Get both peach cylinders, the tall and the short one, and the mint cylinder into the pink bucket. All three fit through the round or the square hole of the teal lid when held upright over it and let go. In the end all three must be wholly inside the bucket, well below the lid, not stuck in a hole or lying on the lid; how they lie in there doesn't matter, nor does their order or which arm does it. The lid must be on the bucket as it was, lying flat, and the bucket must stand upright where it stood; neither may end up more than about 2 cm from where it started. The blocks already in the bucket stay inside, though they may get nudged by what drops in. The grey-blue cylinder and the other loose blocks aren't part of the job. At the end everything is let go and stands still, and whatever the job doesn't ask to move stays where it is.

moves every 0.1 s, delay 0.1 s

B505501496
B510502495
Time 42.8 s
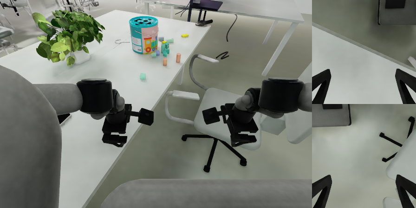C546 R563611323503600502502498600089e615524267 L471611323501600503498503400089e414524269

B515502494
B518503493
B519503493
B520504493
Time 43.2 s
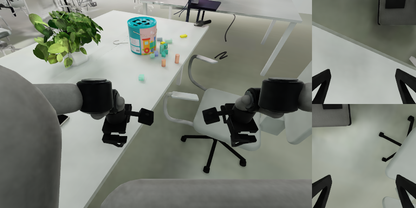C547 R564616323503600502503498600089e615529266 L472616323501600503497503400089e415529269

B520504493
B520504493
B520504493
B519504493
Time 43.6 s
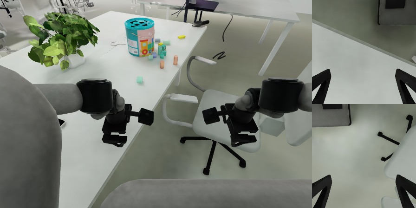C546 R563614324503600502504498600089e614527268 L471614325501600503497503400089e414528272

B519504493
B519504493
B519504493
B520504493
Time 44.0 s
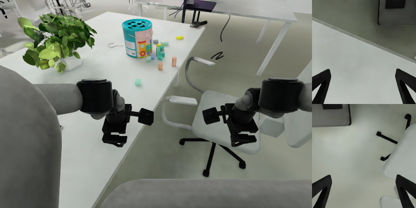C547 R566618321503600502502498600089e617531266 L474618321501600503498503400089e417532267

B520503493
B520503493
B519503493
B519504493
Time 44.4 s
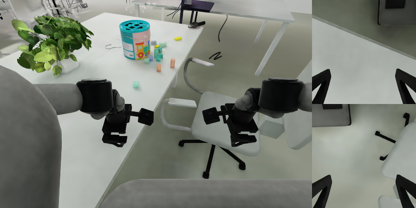C546 R562616323503600502503498600089e613529267 L470616323501600503497503400089e413530270

B519504493
B519504493
B520504493
B520504493
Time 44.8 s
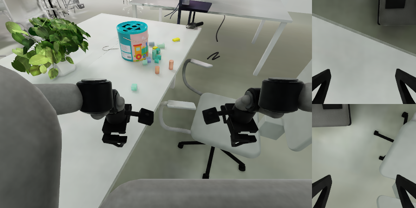C546 R566614322503600502504498600089e617527266 L474614323501600503497503400089e417528270

B520504493
B519504493
B519504493
B519504493
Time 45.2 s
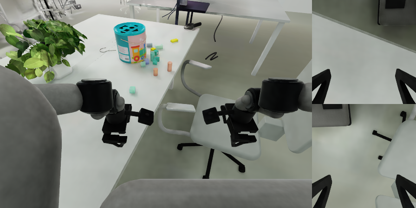C546 R562614324503600502502498600089e614527268 L470614324501600503498503400089e414528270

B519504493
B520504493
B520504493
B520504493
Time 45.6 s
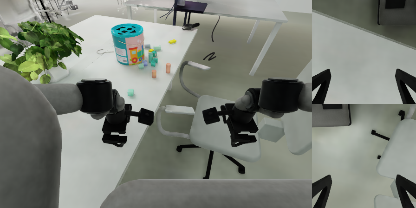C546 R565616324503600502501498600089e618529269 L473616322501600503499503400089e417530267

B519504493
B519504493
B519504493
B519504493
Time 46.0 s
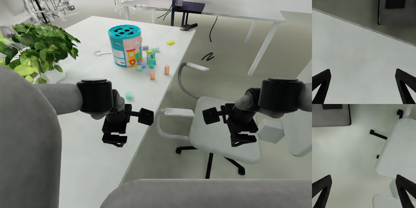C546 R562612322503600502505498600089e613525265 L470612324501600503496503400089e413526271

B520503493
B520503493
B520504493
B519504493
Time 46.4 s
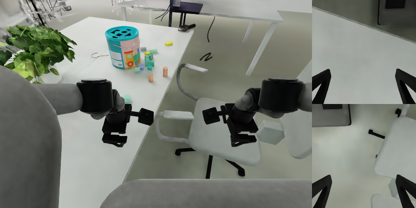C546 R562614325503600502503498600089e613527269 L470614325501600503498503400089e413527270

B519504493
B519504494
B519504493
B519504493
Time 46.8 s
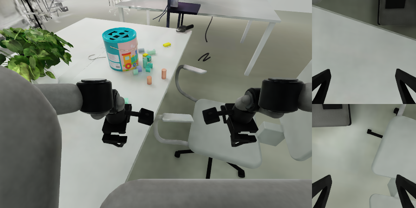C546 R563613325503600502503498600089e614526269 L471613325501600503498503400089e414527271

B519504493
B519504493
B520504493
B520504493
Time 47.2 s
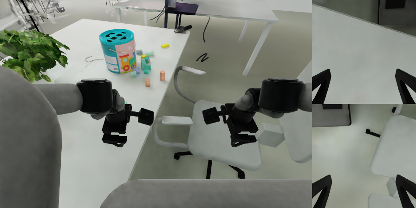C546 R569611324503600502502498600089e621524269 L477611324501600503498503400089e421525269

B520504493
B520504493
B519503493
B519503493
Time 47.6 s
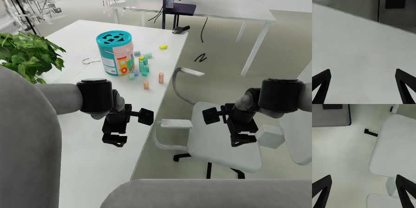C546 R563612326503600502503498600089e615525270 L471612327501600503498503400089e415525273

B519503493
B519503493
B520503493
B520503493
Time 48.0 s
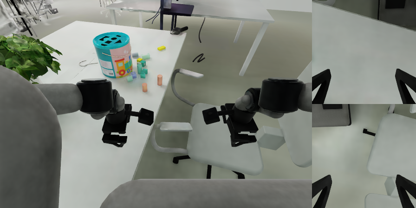C546 R563614325503600502503498600089e614527270 L471614325501600503498503400089e414528271

B520503493
B520503493
B519502493
B519502493
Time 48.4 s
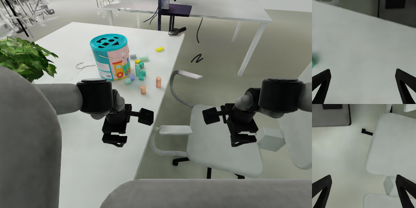C546 R566617323503600502504498600089e617530267 L474617324501600503497503400089e417531270

B519502493
B519502493
B520503493
B520503494
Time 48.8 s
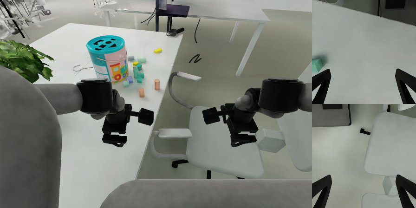C546 R562611323503600502503498600089e613524267 L470611324501600503497503400089e413525270

B520503493
B520502493
B520502493
B520502493
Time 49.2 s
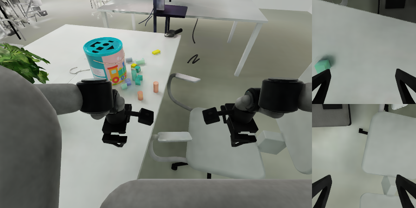C547 R565612325503600502503498600089e616525269 L473612325501600503497503400089e416526271

B520502493
B519502493
B519502493
B519502493
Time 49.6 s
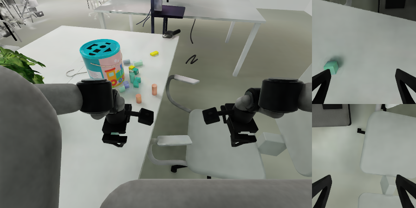C546 R563613325503600502501498600089e615526270 L471613323501600503499503400089e415527268

B520503493
B520503493
B520503493
B520502493
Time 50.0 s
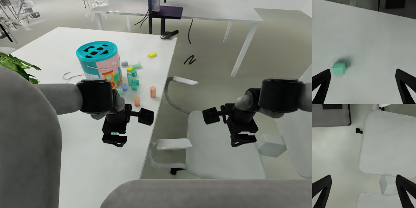C547 R567611322503600502503498600089e618524265 L475611322501600503497503400089e418525269

B520502493
B520502493
B520502493
B519503493
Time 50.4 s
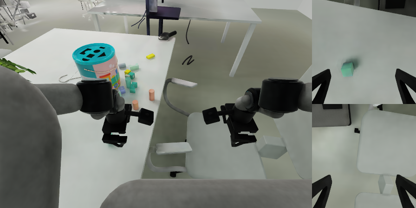C547 R564613324503600502502498600089e616526269 L472613323501600503499503400089e416527268

B519503493
B519503493
B520502493
B520502493
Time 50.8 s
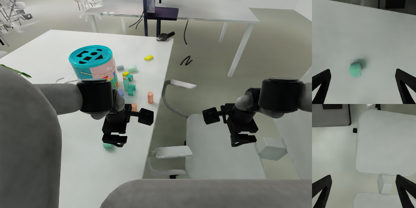C546 R566618323503600502502498600089e618531267 L474618322501600503498503400089e418532268

B520502493
B520502493
B520503493
B520503493
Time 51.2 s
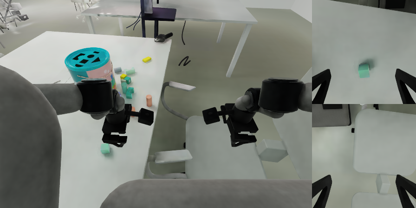C546 R563613319503600502503498600089e615526263 L471613319501600503498503400089e415526265

B520503493
B519502493
B519502493
B519502493
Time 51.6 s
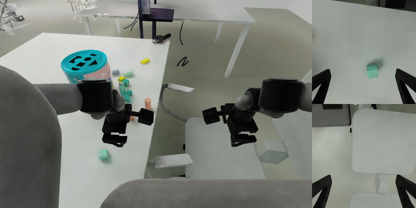C546 R564613324503600502503498600089e616526268 L472613324501600503498503400089e415527270

B520502493
B520503493
B520503493
B520503493
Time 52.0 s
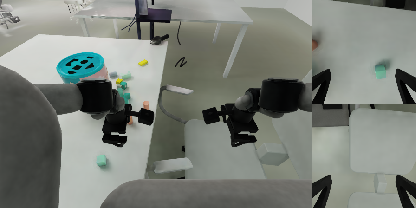C546 R562614324503600502502498600089e614527268 L470614323501600503498503400089e413528269

B520503493
B520502493
B520502493
B520502493
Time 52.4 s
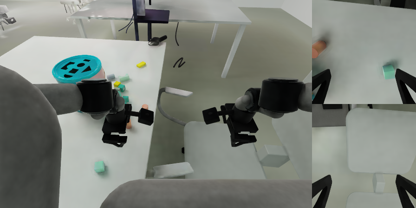C546 R562613323503600502503498600089e614526267 L470613323501600503498503400089e414527269

B519503493
B519503493
B514502496
B510501498
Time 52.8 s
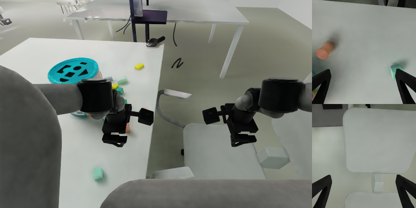C546 R564614321503600502504498600089e616527265 L472614322501600503497503400089e415528268

B506500499
hold
hold
hold
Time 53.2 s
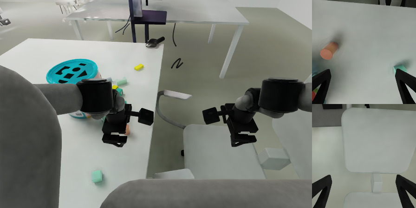C546 R563611322503600502502498600089e615524267 L471611322501600503498503400089e414525268

hold
L499500505500494496469
L499499510500487491469
L497501513501484489482
L495506508499484490500
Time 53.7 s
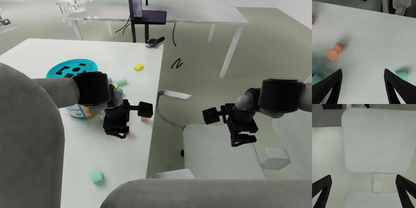C546 R563611322503600502502498600089e615524267 L472609326510599505509504400057e414526267

L494508508500484490500e499497497
L495506510501484490500e499495497
L494504513503484491500
L497503516505484490500
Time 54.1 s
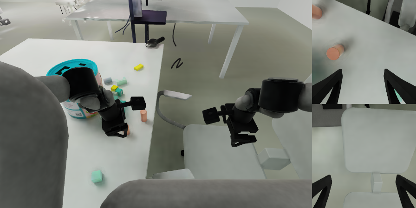C546 R563611322503600502502498600089e615524267 L471612329523597509531502405057e413526266

L496510509503484490500
L495511508503484490500
L495509511505484491500
L495510510505484491500
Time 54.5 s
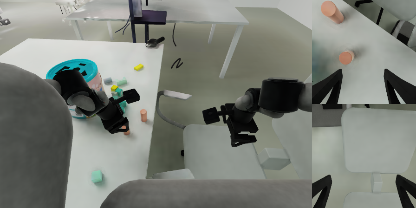C546 R563611322503600502502498600089e615524267 L471613335533592522551502414057e411528264

L496511509505484491500
L495510509506484492500e500502498
L495511509506484493500e500503498
L496511508506484493500
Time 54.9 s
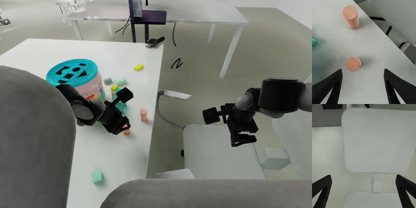C546 R563611322503600502502498600089e615524267 L469618338537584539571501430057e411530262

L498504508505491495500
L497509501503492496500
L497509504504490496500
L497510502504489496500
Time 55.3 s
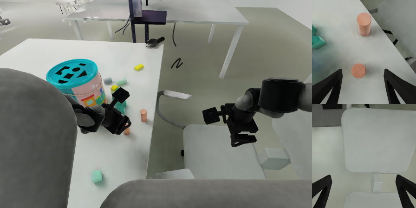C546 R563611322503600502502498600089e615524267 L469618343537578550579502439057e410532262

L498509499501494498500
L499507499501495498500
L498506502503493497500
L499508502503492497500
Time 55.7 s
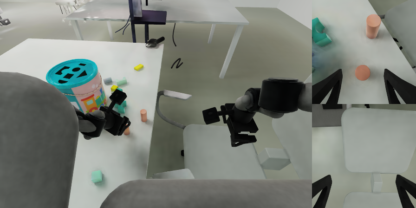C546 R563611322503600502502498600089e615524267 L468620344535574558585502447057e410534262

L499510500503493497500
L500507500502495497500
L499507498
L499504499
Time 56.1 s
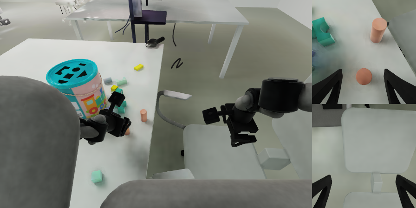C546 R563611322503600502502498600089e615524267 L468622345533570563589501454057e410537262

L500503499
L500503499
L500503499
L500502498
hold
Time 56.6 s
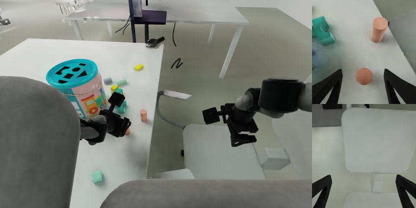C546 R563611322503600502502498600089e615524267 L468622345532570563589500454057e410538262

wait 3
L501509501
L503517503
L502514503
L503510503
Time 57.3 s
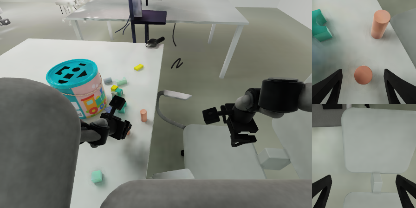C546 R563611322503600502502498600089e615524267 L468627344532571562589499455057e411540263

L501509505
L500511504
L501507504
L501504505
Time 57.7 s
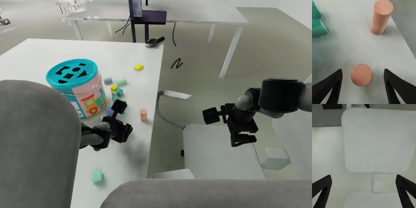C546 R563611322503600502502498600089e615524267 L469632345532571562589499455057e411544264

L500503504
L500503504
L500504504
L500504504
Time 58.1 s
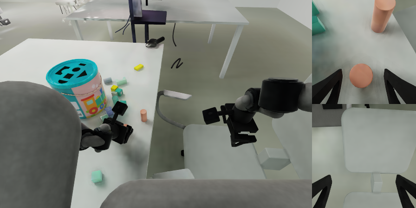C546 R563611322503600502502498600089e615524267 L469634345532571562589499455057e412546264

L500502504
L499500504501500501460
L500498504502500501460
L500498504501500501460
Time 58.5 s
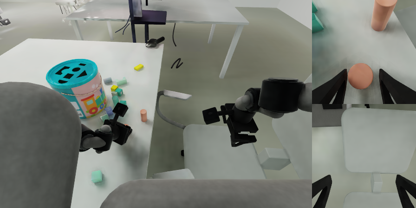C546 R563611322503600502502498600089e615524267 L469635345532571563590499455036e412547265

L499498503501501501473
L499498503501501500473
L499498503501500500473
hold
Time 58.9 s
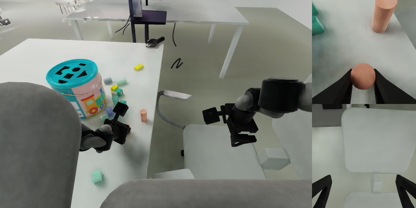C546 R563611322503600502502498600089e615524267 L469635346532571563589500455028e412547265

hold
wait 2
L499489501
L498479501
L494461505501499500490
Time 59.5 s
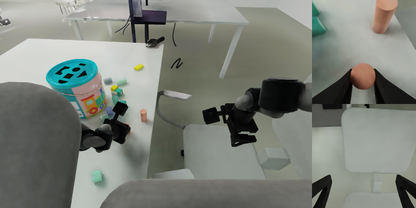C546 R563611322503600502502498600089e615524267 L469633345532571563590500455028e412546264

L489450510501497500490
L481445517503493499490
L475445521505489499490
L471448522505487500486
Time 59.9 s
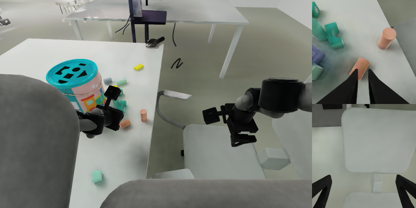C546 R563611322503600502502498600089e615524267 L463615350528569567592499462007e410534262

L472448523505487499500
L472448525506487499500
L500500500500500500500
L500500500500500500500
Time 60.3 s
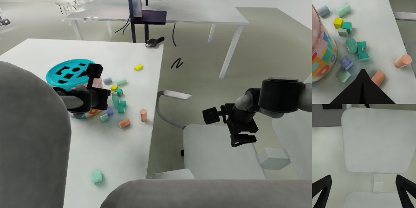C546 R563611322503600502502498600089e615524267 L452599357517565574597501477000e411522259

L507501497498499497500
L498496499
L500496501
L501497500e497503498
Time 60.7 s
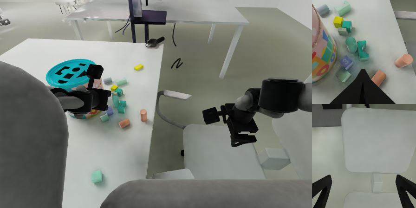C546 R563611322503600502502498600089e615524267 L453601357518566573597499477000e412522260

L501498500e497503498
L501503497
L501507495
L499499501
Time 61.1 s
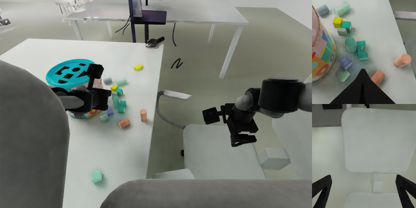C546 R563611322503600502502498600089e615524267 L453601356518567572597498477000e412522260

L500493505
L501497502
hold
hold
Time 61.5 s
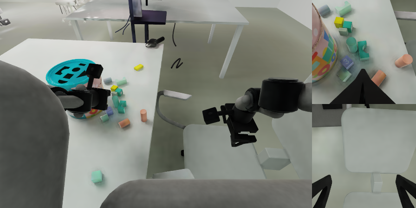C546 R563611322503600502502498600089e615524267 L453600357517566573598499478000e413521261

L511500501500502500540
L522500503500503500540
L532502507500505500540
L536498514502506501530
L534495515503505500516
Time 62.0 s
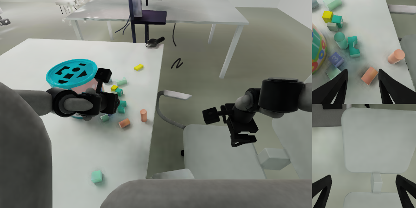C546 R563611322503600502502498600089e615524267 L461603356520568570597498474047e417519266

L531508508500506501507
L531514508500506501500
L529521505499505502500e525500531
L528521504499505501500
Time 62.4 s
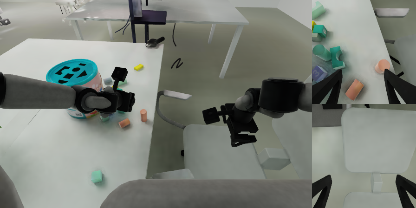C546 R563611322503600502502498600089e615524267 L474609359525569568595498467058e425517278

L524515507500505501500
L518515505500504500500
L512516501
L509515498499502500500
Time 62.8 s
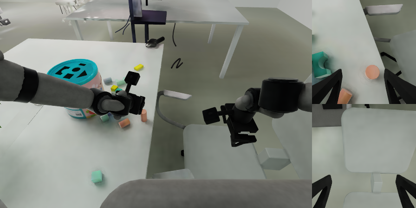C546 R563611322503600502502498600089e615524267 L482613362528568567593499463058e431519286

L507513498
L505511500499502501500
L504511499e511500508
L503510498e511498507
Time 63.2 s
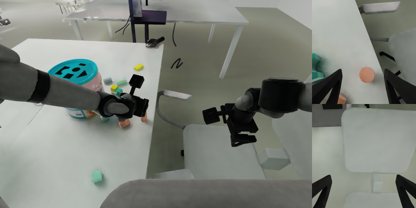C546 R563611322503600502502498600089e615524267 L484618362528570566592500462058e434521289

L504506499
L506501504
L504503502500502500500
L503504501
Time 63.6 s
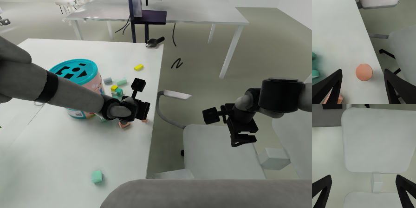C546 R563611322503600502502498600089e615524267 L485620362528570566592500460058e436521290

L503503501e507498504
L502503500e506497503
L501501499
hold
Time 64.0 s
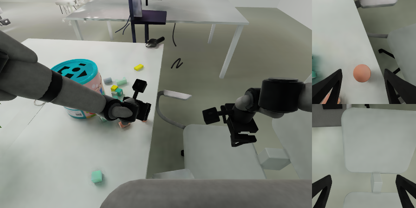C546 R563611322503600502502498600089e615524267 L486621362529570565592500460058e438521292

hold
hold
hold
hold
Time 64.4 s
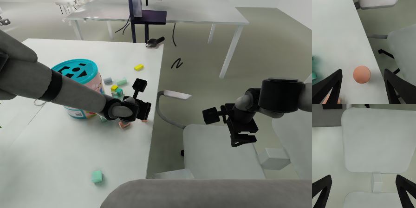C546 R563611322503600502502498600089e615524267 L486620362529570565591500459058e438521292

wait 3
L500508503
L501515505
L502514503
L505514498
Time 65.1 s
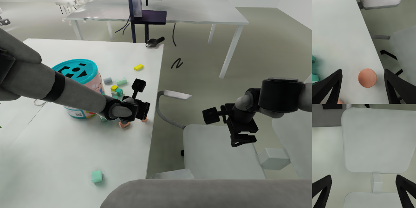C546 R563611322503600502502498600089e615524267 L485623364528570566592501460058e439522293

L504511501
L503512502
L504510501
L505507501e507503504
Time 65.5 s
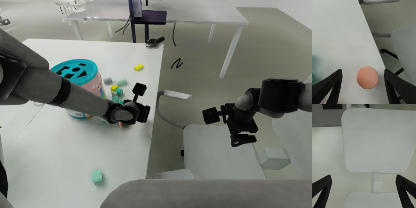C546 R563611322503600502502498600089e615524267 L485628364528571565592501460058e440526294

L504506500e507502504
L502507498
L501505501
L501507500
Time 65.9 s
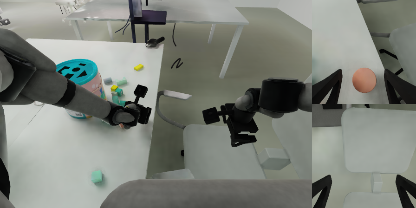C546 R563611322503600502502498600089e615524267 L486629364529570565591500459058e442527296

L502506498
L503504497499500499460
L502502498499500499460
L501502498499500500460
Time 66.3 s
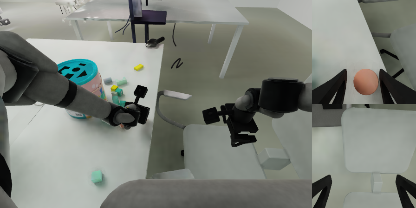C546 R563611322503600502502498600089e615524267 L486630365529570565591500459036e442528296

L501503498499500500472
L501502499500500500473
L500502499500500500473
L500503498
L500503498
L500503498
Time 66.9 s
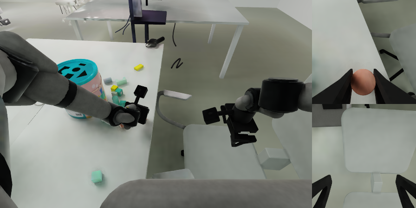C546 R563611322503600502502498600089e615524267 L486630365529570565591500459028e442528296

L500502498
L500502498
L500502499
L501501499
L500502499
L500491499
L499481499
L494465501
L484451509502498500490
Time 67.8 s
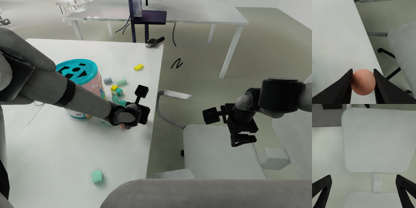C546 R563611322503600502502498600089e615524267 L487628363530571564591499459028e441525294

L472445514504493500490
L468447514505490499490
L465449515505489499490
L464449516505488499490
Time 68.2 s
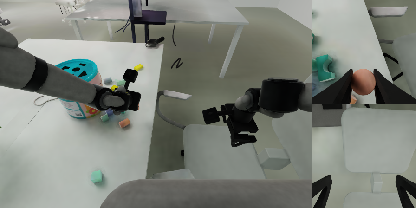C546 R563611322503600502502498600089e615524267 L475608367523568569595499469028e436512286

L463449517506488499490
L463450516506489499490
L462451515506489500490
L462450516506488500490
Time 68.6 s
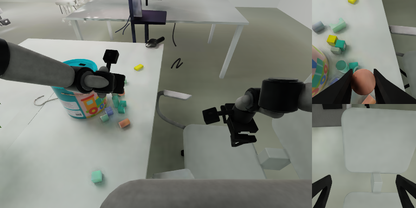C546 R563611322503600502502498600089e615524267 L460591373512564576599499485028e432504278

L459453518506488500490
L455457520506488500490
L456469519505489500490
L463478517504491500490
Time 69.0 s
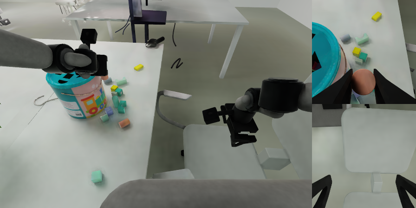C546 R563611322503600502502498600089e615524267 L446579378501560580600500499028e431501273

L468484516504493500490
L481490510503496500490
L479496509502496500490
L474497514502494499490
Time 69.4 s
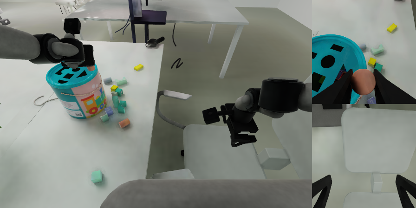C546 R563611322503600502502498600089e615524267 L434574384493556582600501508028e430501273

L465495518503493500490
L481496511502496500490
L487499510
L485499512
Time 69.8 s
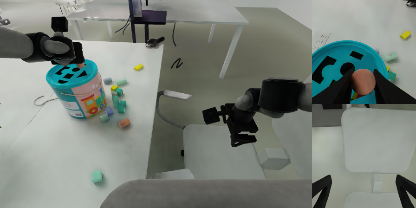C546 R563611322503600502502498600089e615524267 L423574388487554583599500515028e430504276

L479497512
L485498509
L493497506
L498499506
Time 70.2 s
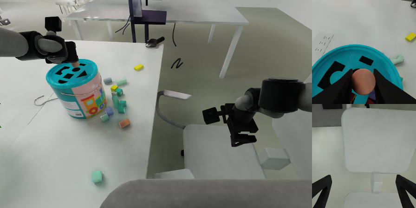C546 R563611322503600502502498600089e615524267 L415575391487555583599500516028e430506278

L497500506
L493500505
L494500505
L497498505
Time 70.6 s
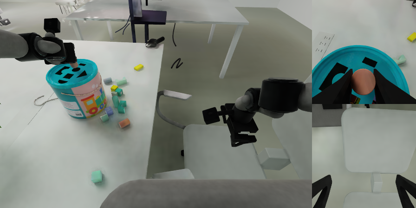C546 R563611322503600502502498600089e615524267 L413576393487555583599500516028e431508279

L501499504
L502500503
L502501503
L501499503
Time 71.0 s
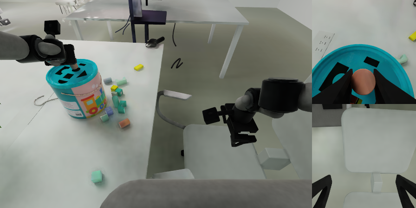C546 R563611322503600502502498600089e615524267 L413579393487555582599500516028e431509280

L501496503
L501493504
L501493504
L501493503
L501493503
L501494503
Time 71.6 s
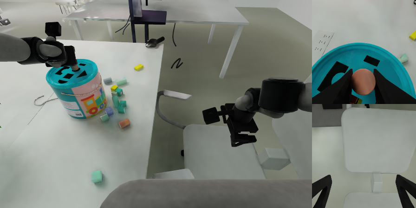C546 R563611322503600502502498600089e615524267 L412579393487555582599500516028e431509281

L501496502
L500498501
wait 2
L499500502
L498501504
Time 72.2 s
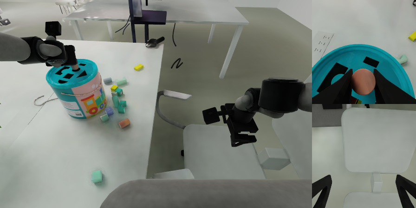C546 R563611322503600502502498600089e615524267 L413579394487555583599500515028e431509281

L497503504
L499508501
L501512498
L501511498
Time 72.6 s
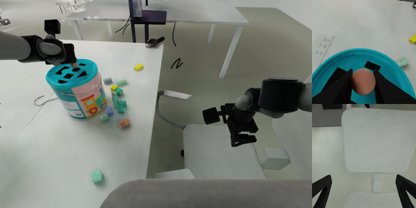C546 R563611322503600502502498600089e615524267 L412578395487554583599500515028e431510282

L501509498
L500509497
L500510497
L500510497
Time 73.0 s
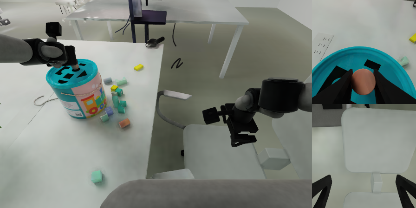C546 R563611322503600502502498600089e615524267 L412580395487553584599499515028e431511282

L501509497
L501509498
L501510500
L501511500
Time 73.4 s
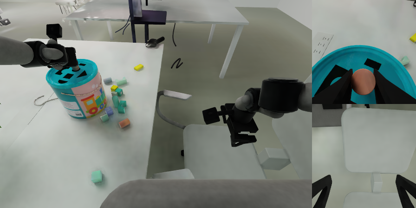C546 R563611322503600502502498600089e615524267 L412581395487553584599499515028e431512282

L500508499
L499504499
L499503499
L500503499
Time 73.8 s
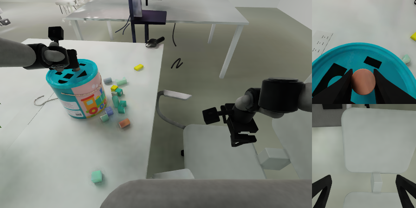C546 R563611322503600502502498600089e615524267 L412583395487554583599500515028e431512283

L500503499
L500502499
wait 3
L500501499500500500531
L500501499500500500531
L500500500500500500527
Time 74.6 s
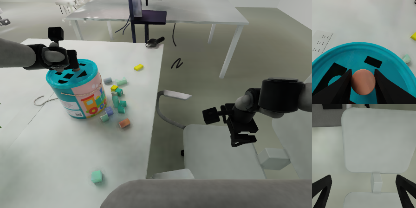C546 R563611322503600502502498600089e615524267 L412584395487554583599500515040e431513283

L500500500500500500508
hold
hold
hold
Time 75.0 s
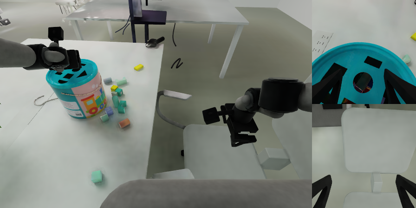C546 R563611322503600502502498600089e615524267 L412584395487554583599500515057e431513283

L501492499
L502484497
L514482491498502499500
L518480485497503500500
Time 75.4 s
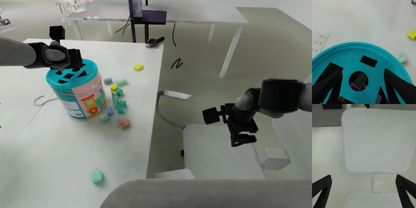C546 R563611322503600502502498600089e615524267 L415582394489555583599499513057e431511282

L521489482492507499500
L521495482488510499500
L521498483487512500500
L523499483487513500500
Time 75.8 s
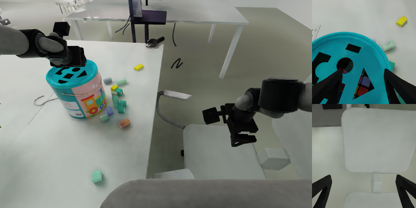C546 R563611322503600502502498600089e615524267 L423579387498565576600499503057e431505277

L524500483486513501500
L524499484486513502500
L525499486487513502500
L523500485487513503500
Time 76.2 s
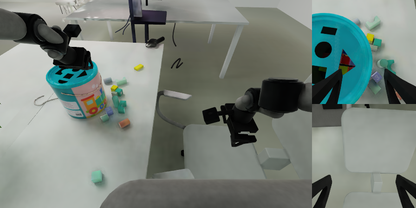C546 R563611322503600502502498600089e615524267 L432581380510579560599499484057e434500276

L520502484487513504500
L522503485487513504500e508497506
L522505486487512505500e509498508
L523506487488512504500
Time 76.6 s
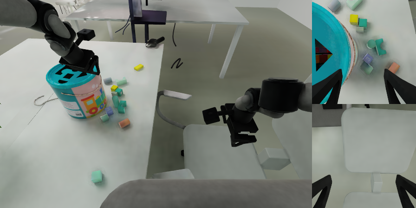C546 R563611323503600502502498600089e615524267 L440583373514590541594500467057e438498279

L524511486487513505500
L519512487487512507500
L519512488488513508500
L520513489488513508500
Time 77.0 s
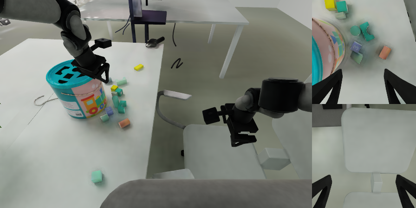C546 R563611323503600502502498600089e615524267 L449588367513597521587499450057e443499284

L518516489488512508500
L517518490489512508500
L516520489489513509500
L515523488489513510500
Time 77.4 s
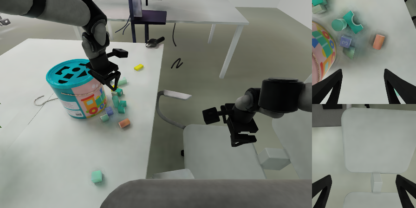C546 R563611323503600502502498600089e615524267 L456594363504600505576500435057e451500290

L515522490489512511500
L515523490489512511500
L514524491490513511500e521516515
L512524491491513511500e520518514
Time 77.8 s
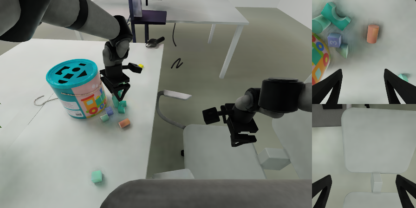C546 R563611323503600502502498600089e615524267 L461603359488599491563500422057e461505296

L511526492494507507500
L511525494497503503500
L506523495
L503517497500500501500
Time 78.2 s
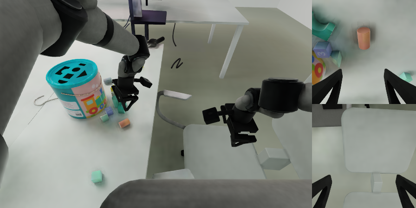C546 R563611323503600502502498600089e615524267 L466614356479597485554499416057e466511301

L502510499
L503508499
L502508500
L502508500
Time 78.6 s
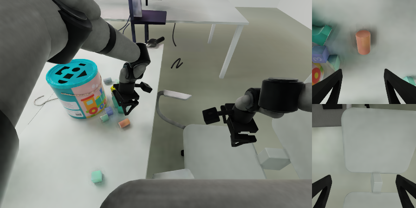C546 R563611323503600502502498600089e615524267 L466619355478596485554500416057e466515302

L502507500
L503506500
L503506500
L503505501
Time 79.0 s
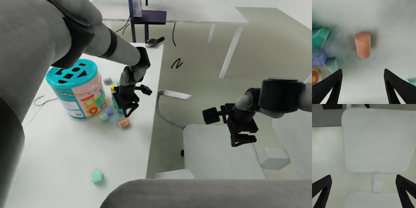C546 R563611323503600502502498600089e615524267 L466621355477596485554500416057e466517302

L503505501
L503503501
L503501501
L503499501
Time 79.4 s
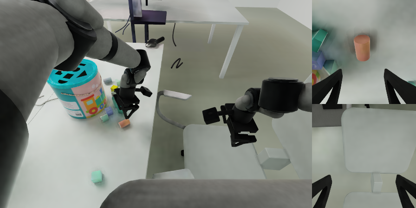C546 R563611323503600502502498600089e615524267 L466623355477596485555499416057e466518303

L502499502
hold
hold
hold
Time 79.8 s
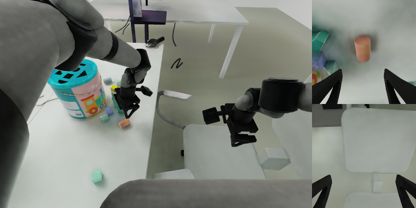C546 R563611323503600502502498600089e615524267 L466623355478596485555500416057e466518303

hold
L500507499
L500514500500499500500
L499522499499498501500
L500525499499498500500
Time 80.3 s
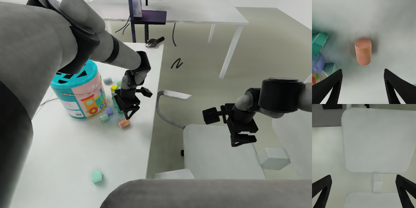C546 R563611323503600502502498600089e615524267 L466626356478596485556500417057e466521304

L501517498
L499514499
L498513502
L498514502
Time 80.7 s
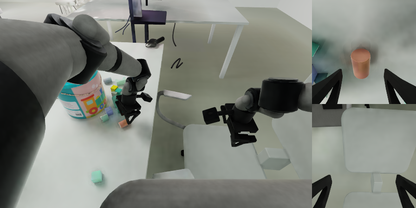C546 R563611323503600502502498600089e615524267 L466633355479596483558499418057e468526305

L499511500500500501500
L500508501
L500506501
L499506501
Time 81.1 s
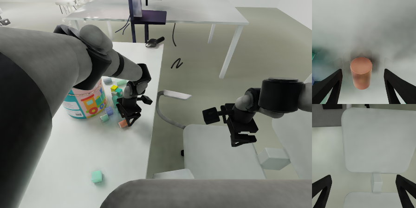C546 R563611323503600502502498600089e615524267 L467637355479596483558499419057e468530306

L498506501
L498504501
L498505501
L499505502
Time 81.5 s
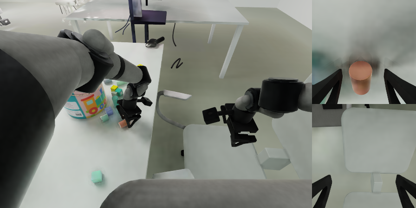C546 R563611323503600502502498600089e615524267 L466639355478596483558499419057e469531306

L499504501
L500502501500501500460
L499501502501501500460
L499501501501501500460
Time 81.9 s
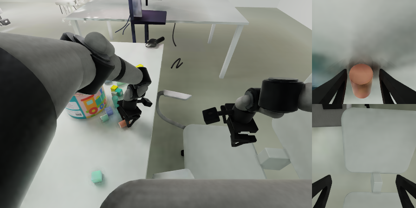C546 R563611323503600502502498600089e615524267 L466640355478596483558499419036e469532306

L499501500500501500473
L500501500500501500473
L499501500500501500473
hold
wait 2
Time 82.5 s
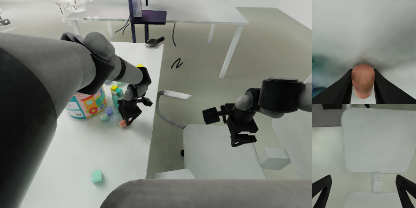C546 R563611323503600502502498600089e615524267 L466640356478596485558500418028e469532306

hold
L500490499
L500479500
L495463504501498499490
L487452510503495499490
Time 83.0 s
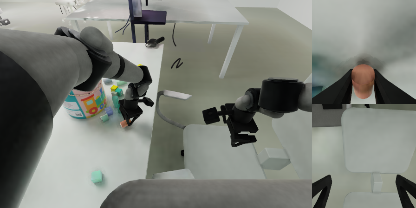C546 R563611323503600502502498600089e615524267 L468637355480597484556498417027e467529305

L482455510506490495490
L484462509509487491490
L484466510511486490490
L483466511512486490490
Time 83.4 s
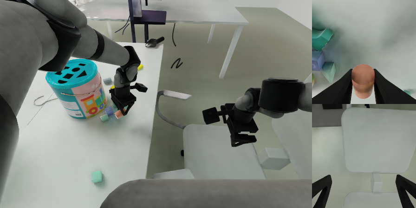C546 R563611323503600502502498600089e615524267 L463620357493599491567498426027e458516300

L483466512513486490490
L482467512513486491490
L482467512513486491490e468486477
L484467512513487491490e470487476
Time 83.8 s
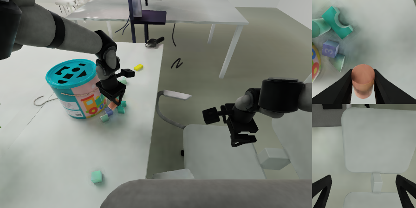C546 R563611323503600502502498600089e615524267 L459610361506600506578499437028e447509293

L482468510513486492490
L480470509513486493490
L483467511514486493490
L484465512515486493490
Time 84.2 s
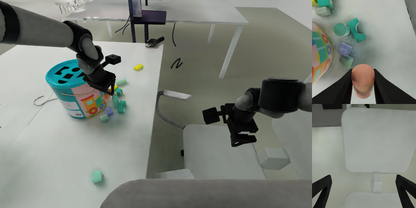C546 R563611323503600502502498600089e615524267 L453600364515596525588499452028e437505284

L483467512515486494490
L481468512515486495490
L480470513515487496490
L479472515516487496490
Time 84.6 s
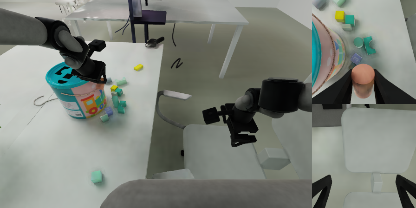C546 R563611322503600502502498600089e615524267 L447588369516587547595499469028e431502275

L476476517516487497490
L475479517515486497490
L475484518515486497490
L475491517514487498490
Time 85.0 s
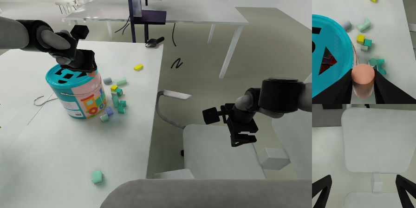C546 R563611322503600502502498600089e615524267 L437578378508570571599500489028e427503270

L473497517514487499490
L473497519514487500490
L472500519514486500490
L470501520514486501490
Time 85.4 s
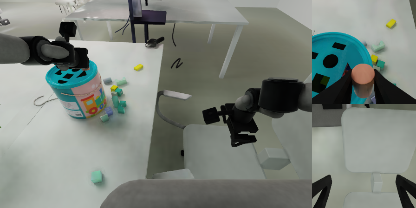C546 R563611322503600502502498600089e615524267 L429576384497556583600500504028e425506272

L473504520508492501490
L477504518502497500490
L479500516e508503513
L484500513e509501511
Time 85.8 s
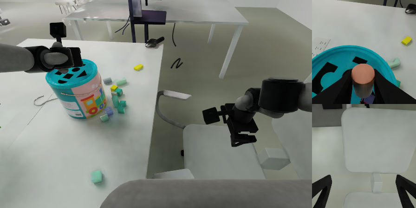C546 R563611322503600502502498600089e615524267 L418577392488547587599500514028e426511276

L490504510
L493501510
L492503507
L493507504
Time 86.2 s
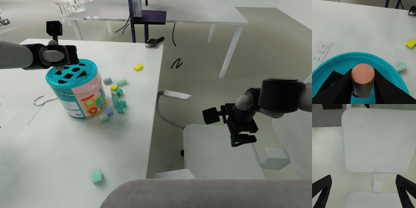C546 R563611322503600502502498600089e615524267 L413578396487546588599500514028e428512280

L495505504
L497501503
L498502502
L499504501
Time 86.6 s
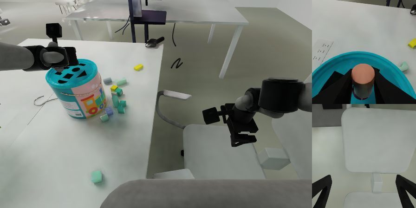C546 R563611322503600502502498600089e615524267 L412579397487547587599500514028e428514281

L498505501e506500505
L498505501e506499505
hold
L500493504
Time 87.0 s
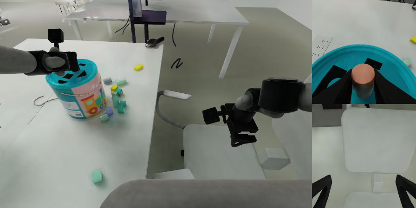C546 R563611322503600502502498600089e615524267 L412584396488549586599500514028e429515283

L499493503
L498493503
L499496502
hold
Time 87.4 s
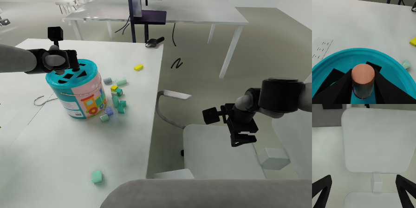C546 R563611322503600502502498600089e615524267 L412582397487548587599500514028e430514283

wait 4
L499501500
L499504500
L499504500
L500506500
L500508500
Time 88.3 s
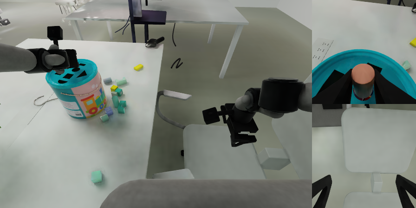C546 R563611322503600502502498600089e615524267 L411582397487547587599500514028e430514283

L500510500
L500510500
L500508501
L500508501
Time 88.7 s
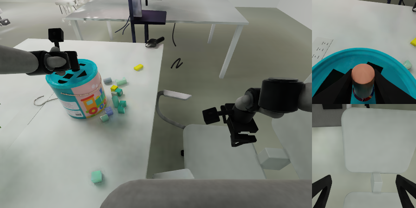C546 R563611322503600502502498600089e615524267 L411584397487547587599500515028e430516284

L501509500
L501508499
L500508498
L500508498
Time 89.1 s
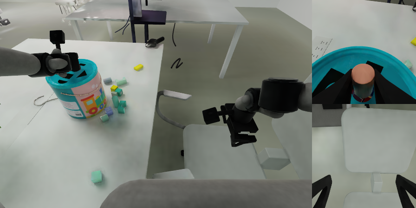C546 R563611322503600502502498600089e615524267 L411586398487547587599499515028e430517285

L500509497
L500508497
L500505498
L500505498
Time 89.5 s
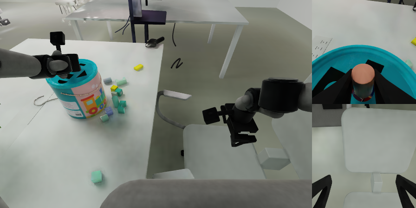C546 R563611322503600502502498600089e615524267 L411587398487547587599499515028e430517285

L500505498
L500504498
L500502499
hold
hold
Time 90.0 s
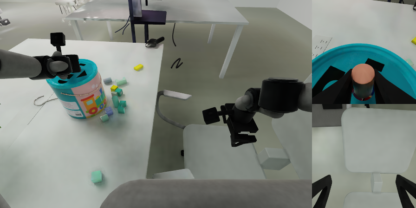C546 R563611322503600502502498600089e615524267 L411587397487547587599499515028e430518285

L500502499
L500504499
L500505498
L500505497
L500503498
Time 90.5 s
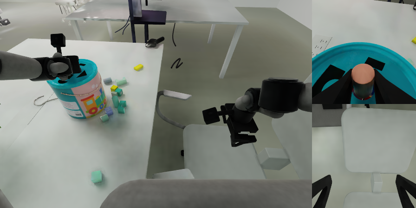C546 R563611322503600502502498600089e615524267 L411588397487547587599499515028e430518285

L501503499
L501502499
hold
hold
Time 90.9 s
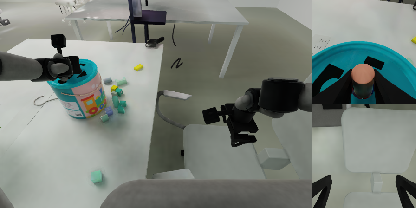C546 R563611322503600502502498600089e615524267 L412589397488547587599499514028e430518285

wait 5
L500500500501500500532
L500500500501500500532
L500500500500500500528
L500501500500500500508
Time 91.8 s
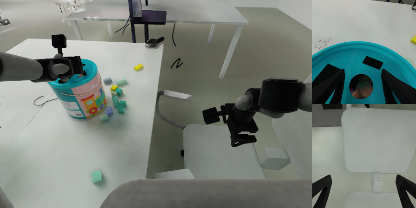C546 R563611322503600502502498600089e615524267 L412589397488546588599499514054e430518285

hold
hold
hold
L501493499
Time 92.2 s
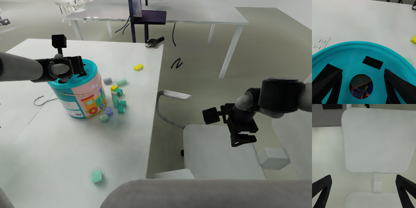C546 R563611322503600502502498600089e615524267 L412589397488546588599499514058e430518285

L502484499
L514478494500501500500
L523471492501503500500
L532478490501509500500
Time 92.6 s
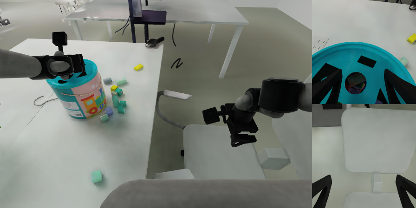C546 R563611322503600502502498600089e615524267 L416585395490547588599499512058e429515282

L531485489501512501500
L524491489501511501500
L526490490502511500489
L531489490502513499489
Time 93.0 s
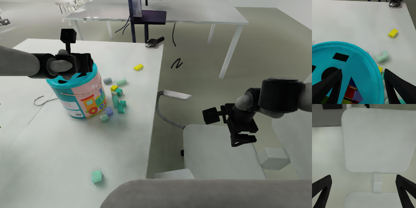C546 R563611322503600502502498600089e615524267 L429581390502547588600500497056e428509278

L531490490502513499494
L530490491502511500500
L532490489502511500500
L536490488502511500500
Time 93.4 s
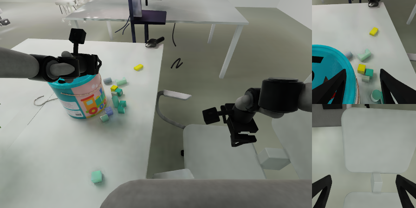C546 R563611322503600502502498600089e615524267 L441580385518546587598500480046e428507274

L521491494501507500500
L519497494501505500500
L525503492502505500500
L534508488501506499500
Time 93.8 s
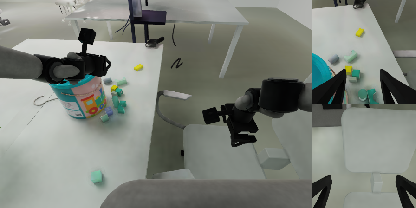C546 R563611322503600502502498600089e615524267 L452579382527545585595500470046e428505273

L523519492501504499500
L512529497
L505540496500499500500
L497540499500495501500
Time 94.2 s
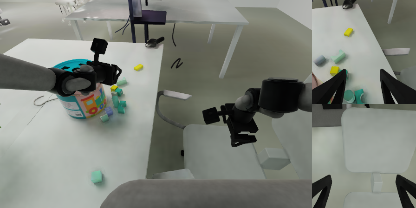C546 R563611322503600502502498600089e615524267 L460586379532543585594500465046e428509277

L495537502500492500500
L493537502501491500500
L492537502501487500500
L491536503500484500500
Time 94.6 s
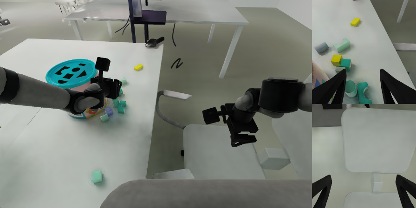C546 R563611322503600502502498600089e615524267 L457602379521542588597501477046e430518283

L497522504500489499500
L496517504501488499500
L492516505501485499500
L499509507501490501500
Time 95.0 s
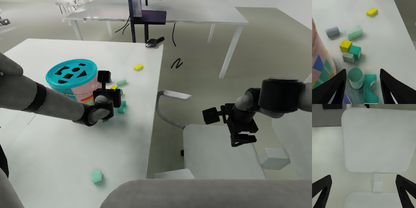C546 R563611322503600502502498600089e615524267 L452614378503544590600500497046e435526290

L507500511503491499500
L498502509502488500500
L497506505501489501500
L503500505502494500500
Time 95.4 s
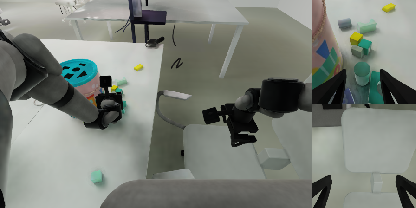C546 R563611322503600502502498600089e615524267 L451619379489544589599500512046e446527297

L500500504502496500500
L497504500500495500500
R499498502 L496503501500495501500
L498500502500495501500
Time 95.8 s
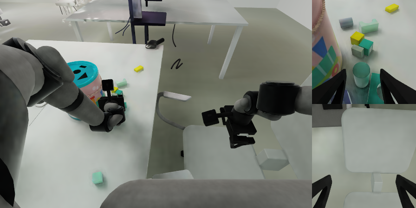C545 R563613326503600501503499600089e615524271 L451623383486542590599500516046e450531302

R499498500 L501499501500495500500
L500498501500495500500
L500497500500496500500
R499503498 L501495499
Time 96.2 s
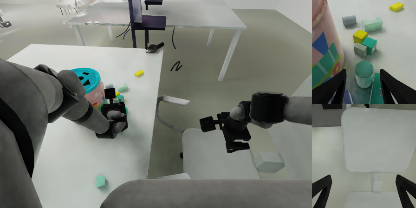C546 R565627324503600501503499600089e616536271 L452640382483542589598500519046e453548301

R500505500 L500495501
R500507499 L499496502
R500505500 L499497502
R500502500 L499497502
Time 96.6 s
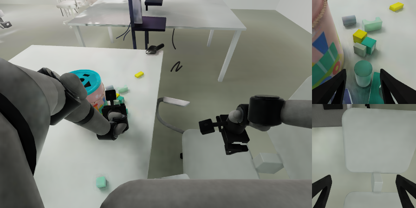C546 R564622324503600501503499600089e615530272 L452634383483543589598500519046e453543302

L499497501
L500498501
L500498501
hold
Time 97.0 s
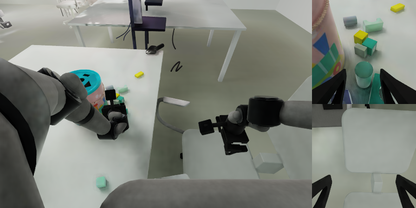C546 R564623324503600501503499600089e615531272 L451634383482542589598499520046e453543302

hold
hold
hold
hold
hold
hold
L500498500
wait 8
L500498500
L499504506500500500500
L499508510
L500508506
L503511503
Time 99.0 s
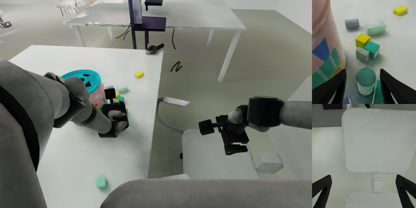C546 R564623324503600501503499600089e615531272 L450635386480541589598500522046e454546302

L502510504e496513497
L501509504e495512496
L497509500
L494508499
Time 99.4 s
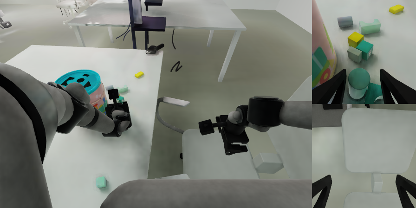C546 R564623324503600501503499600089e615531272 L452638388482541589598498521046e454550302

L500505501
L501504502
L503506502
L504506501e497507497
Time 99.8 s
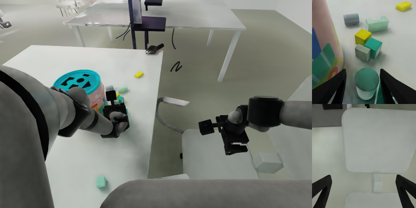C546 R564623324503600501503499600089e615531272 L449641389480541589597499523046e455552301

L504504501499502500460e495505498
L499503497499501501460
L496503495498500501468
L497503496498500501470
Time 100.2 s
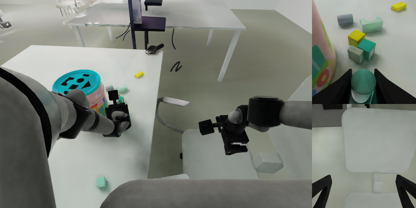C546 R564623324503600501503498600089e615531272 L452641390482541590598498521030e455554301

L498503496498501501471
L499503496498501501471
L499503497
L499503497
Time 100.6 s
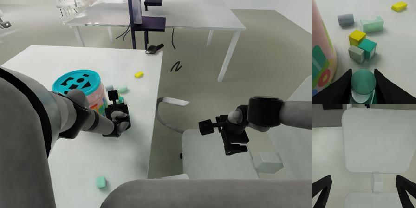C546 R564623324503600501503498600089e615531272 L451641390482541589598499520030e454554301

L499502497
L499502497
L499502497
L500502498
L500502498
L500502498
L501493497
L501484495
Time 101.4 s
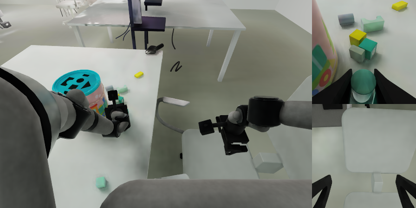C546 R564623324503600501503498600089e615531272 L451641390482542589598500520030e454552301

L506467495501505499490
L510451498502510499490
L512435506502513500490
L515428511502515500490
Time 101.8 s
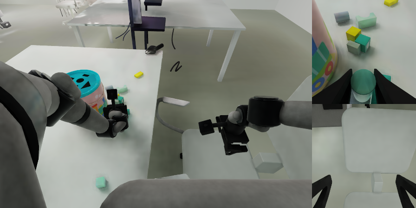C546 R564623324503600501503498600089e615531272 L454633384489547588599499512029e449540301

L517427513500515500490e477444484
L514429512499512500490e477448479
L503429511500506500490
L500430510499504500490
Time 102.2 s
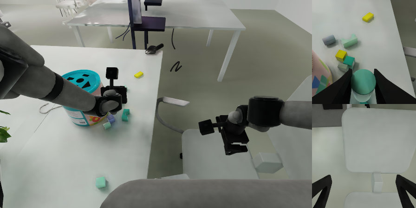C546 R564623324503600501503498600089e615531272 L459609386505550586600500494029e442519295

L498431511499501499490
L491431514500498499490
L480450515501497500490e490480482
L473468515501497500490e489493488
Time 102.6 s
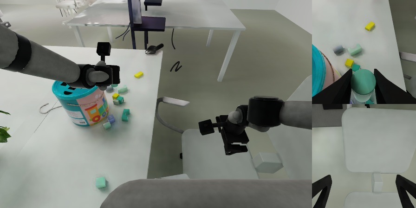C546 R564623324503600501503498600089e615531272 L456587388505555584600500495029e439505288

L467483511499496500490
L462494509498495500490
L466495513499495499490
L469497515499495499490
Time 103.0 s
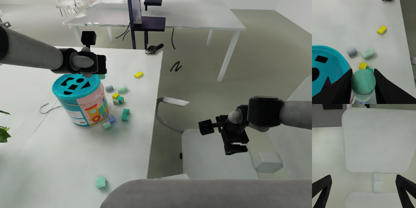C546 R564623324503600501503498600089e615531273 L442583392499557582600501501029e436504285

L483497510500497499490
L483497510501497499490
L479499513500496498490
L467500515499494499490
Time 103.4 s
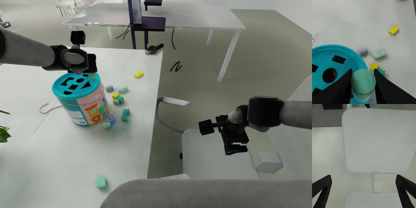C546 R564623324503600501503498600089e615531273 L431584394494560580600501507029e436506286

L482498510500497499490e496509504
L487498510502499499490e495509503
L486501509502499499490
L478502508
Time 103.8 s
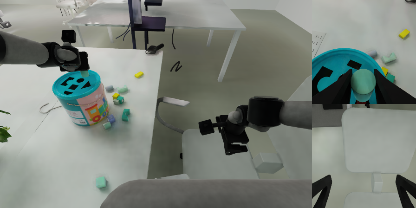C546 R564623324503600501503498600089e615531272 L421586398490561579599499513029e435510288

L484498509501499500490
L494493509
L501496509
L501499508
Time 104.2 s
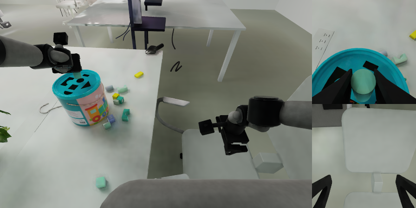C546 R564623324503600501503498600089e615531272 L413588399487561578599500516029e435513290

L496500507
L497498507
L500497507
L503497507
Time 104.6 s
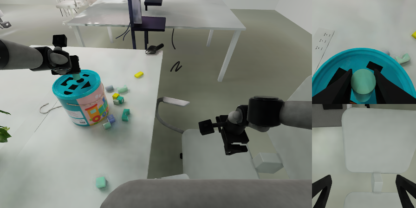C546 R564623324503600501503498600089e615531272 L411590399487561578599500516029e435515291

L504498506
L504498506
L504497506
L504494507503501500490
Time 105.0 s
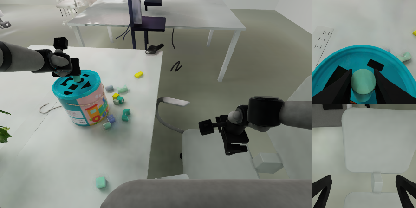C546 R564623324503600501503498600089e615531272 L411593399488562577599500516029e435516291

L504491508503501500490
L504490508503501500490
L503491507
L503491506
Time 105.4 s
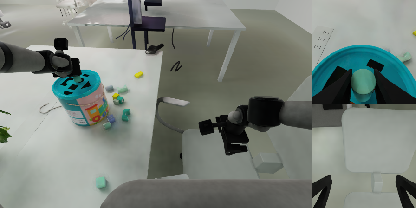C546 R564623324503600501503498600089e615531272 L411593399488562578599500516029e436517292

L503493505
L502495504
L502495503
L501497501
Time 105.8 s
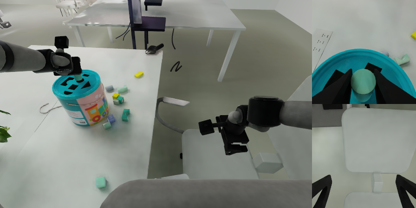C546 R564623324503600501503498600089e615531272 L412591401488560579599499515029e436517292

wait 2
L500499501
L499500502
L500501502
L500505501
L500508500
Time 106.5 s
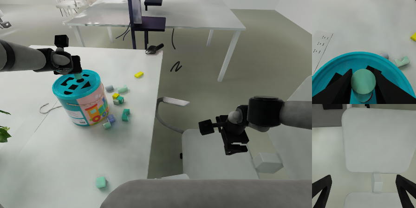C546 R564623324503600501503498600089e615531272 L412591402488560579599500515029e436517292

L500505500
L500504500
L500503502
L500505501
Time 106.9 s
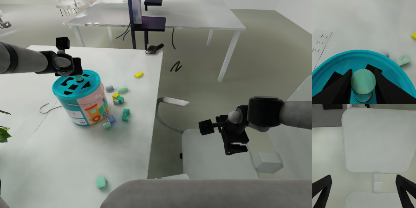C546 R564623324503600501503498600089e615531272 L412593402488560579599500515029e437518293

L500506500
L500504500
L499504499
L500504499
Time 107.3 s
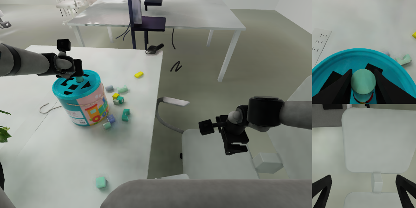C546 R564623324503600501503498600089e615531272 L412595402488560579599500515029e437520294

L500506498
L500504498
L500502499
hold
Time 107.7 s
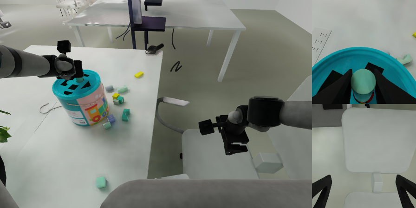C546 R564623324503600501503498600089e615531272 L412596402488560579599499515029e437520294

hold
L500501499500500500530
L500501499500500500530
L500501499499500500526
L500501499499500500507
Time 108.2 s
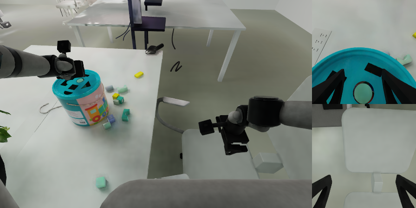C546 R564623324503600501503498600089e615531272 L411596402488559580599499515054e437520294

hold
hold
hold
L500491498
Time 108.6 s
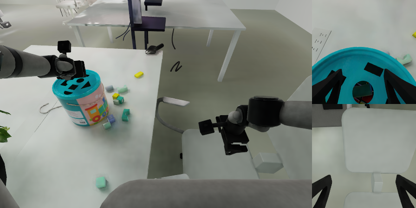C546 R564623324503600501503498600089e615531272 L412596402488560579599499515057e437520293

L500482497
L502466491
L498452484
L498448472
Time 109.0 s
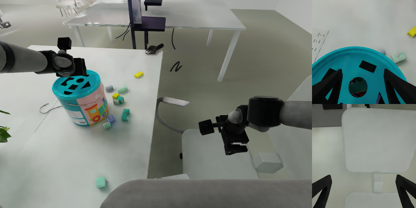C546 R564623324503600501503498600089e615531272 L414590399490561579599499513057e435515290

L499450464
L499462467
L498468474e488480468
L498482486e492490481
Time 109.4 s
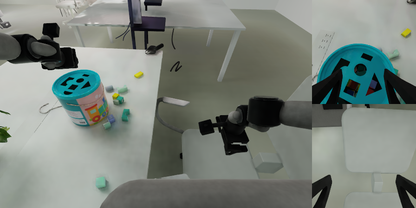C546 R564623324503600501503498600089e615531272 L415575387490560579599499513057e430502277

L498491495
L498495500
L499495500
L499495500
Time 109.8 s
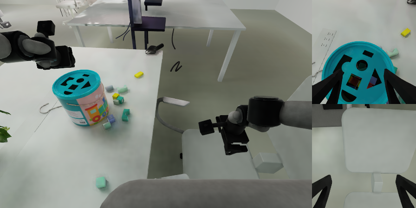C546 R564623324503600501503498600089e615531272 L415573384489561579599499514057e428501273

L499495500
L500495500
L500497500
L500498500
hold
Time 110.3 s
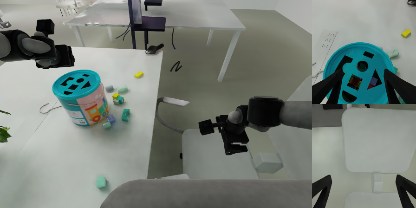C546 R564623324503600501503498600089e615531272 L415572384489560579599499515057e428500273

hold
hold
hold
hold
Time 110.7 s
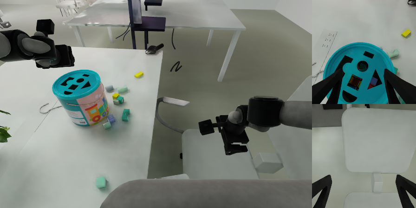C546 R564623324503600501503498600089e615531272 L415572384489560579599499515057e428500273

hold
hold
hold
hold
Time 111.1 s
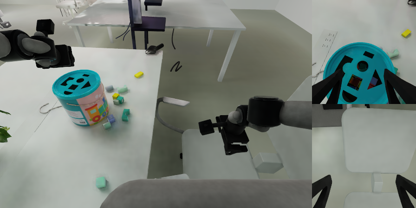C546 R564623324503600501503498600089e615531272 L415572384489560579599499515057e428500273

hold
hold
hold
hold
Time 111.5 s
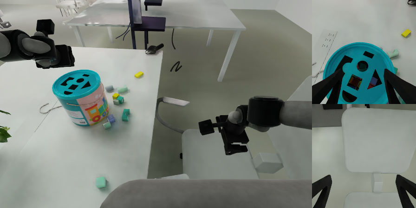C546 R564623324503600501503498600089e615531272 L415572384489560579599499515057e428500273

done
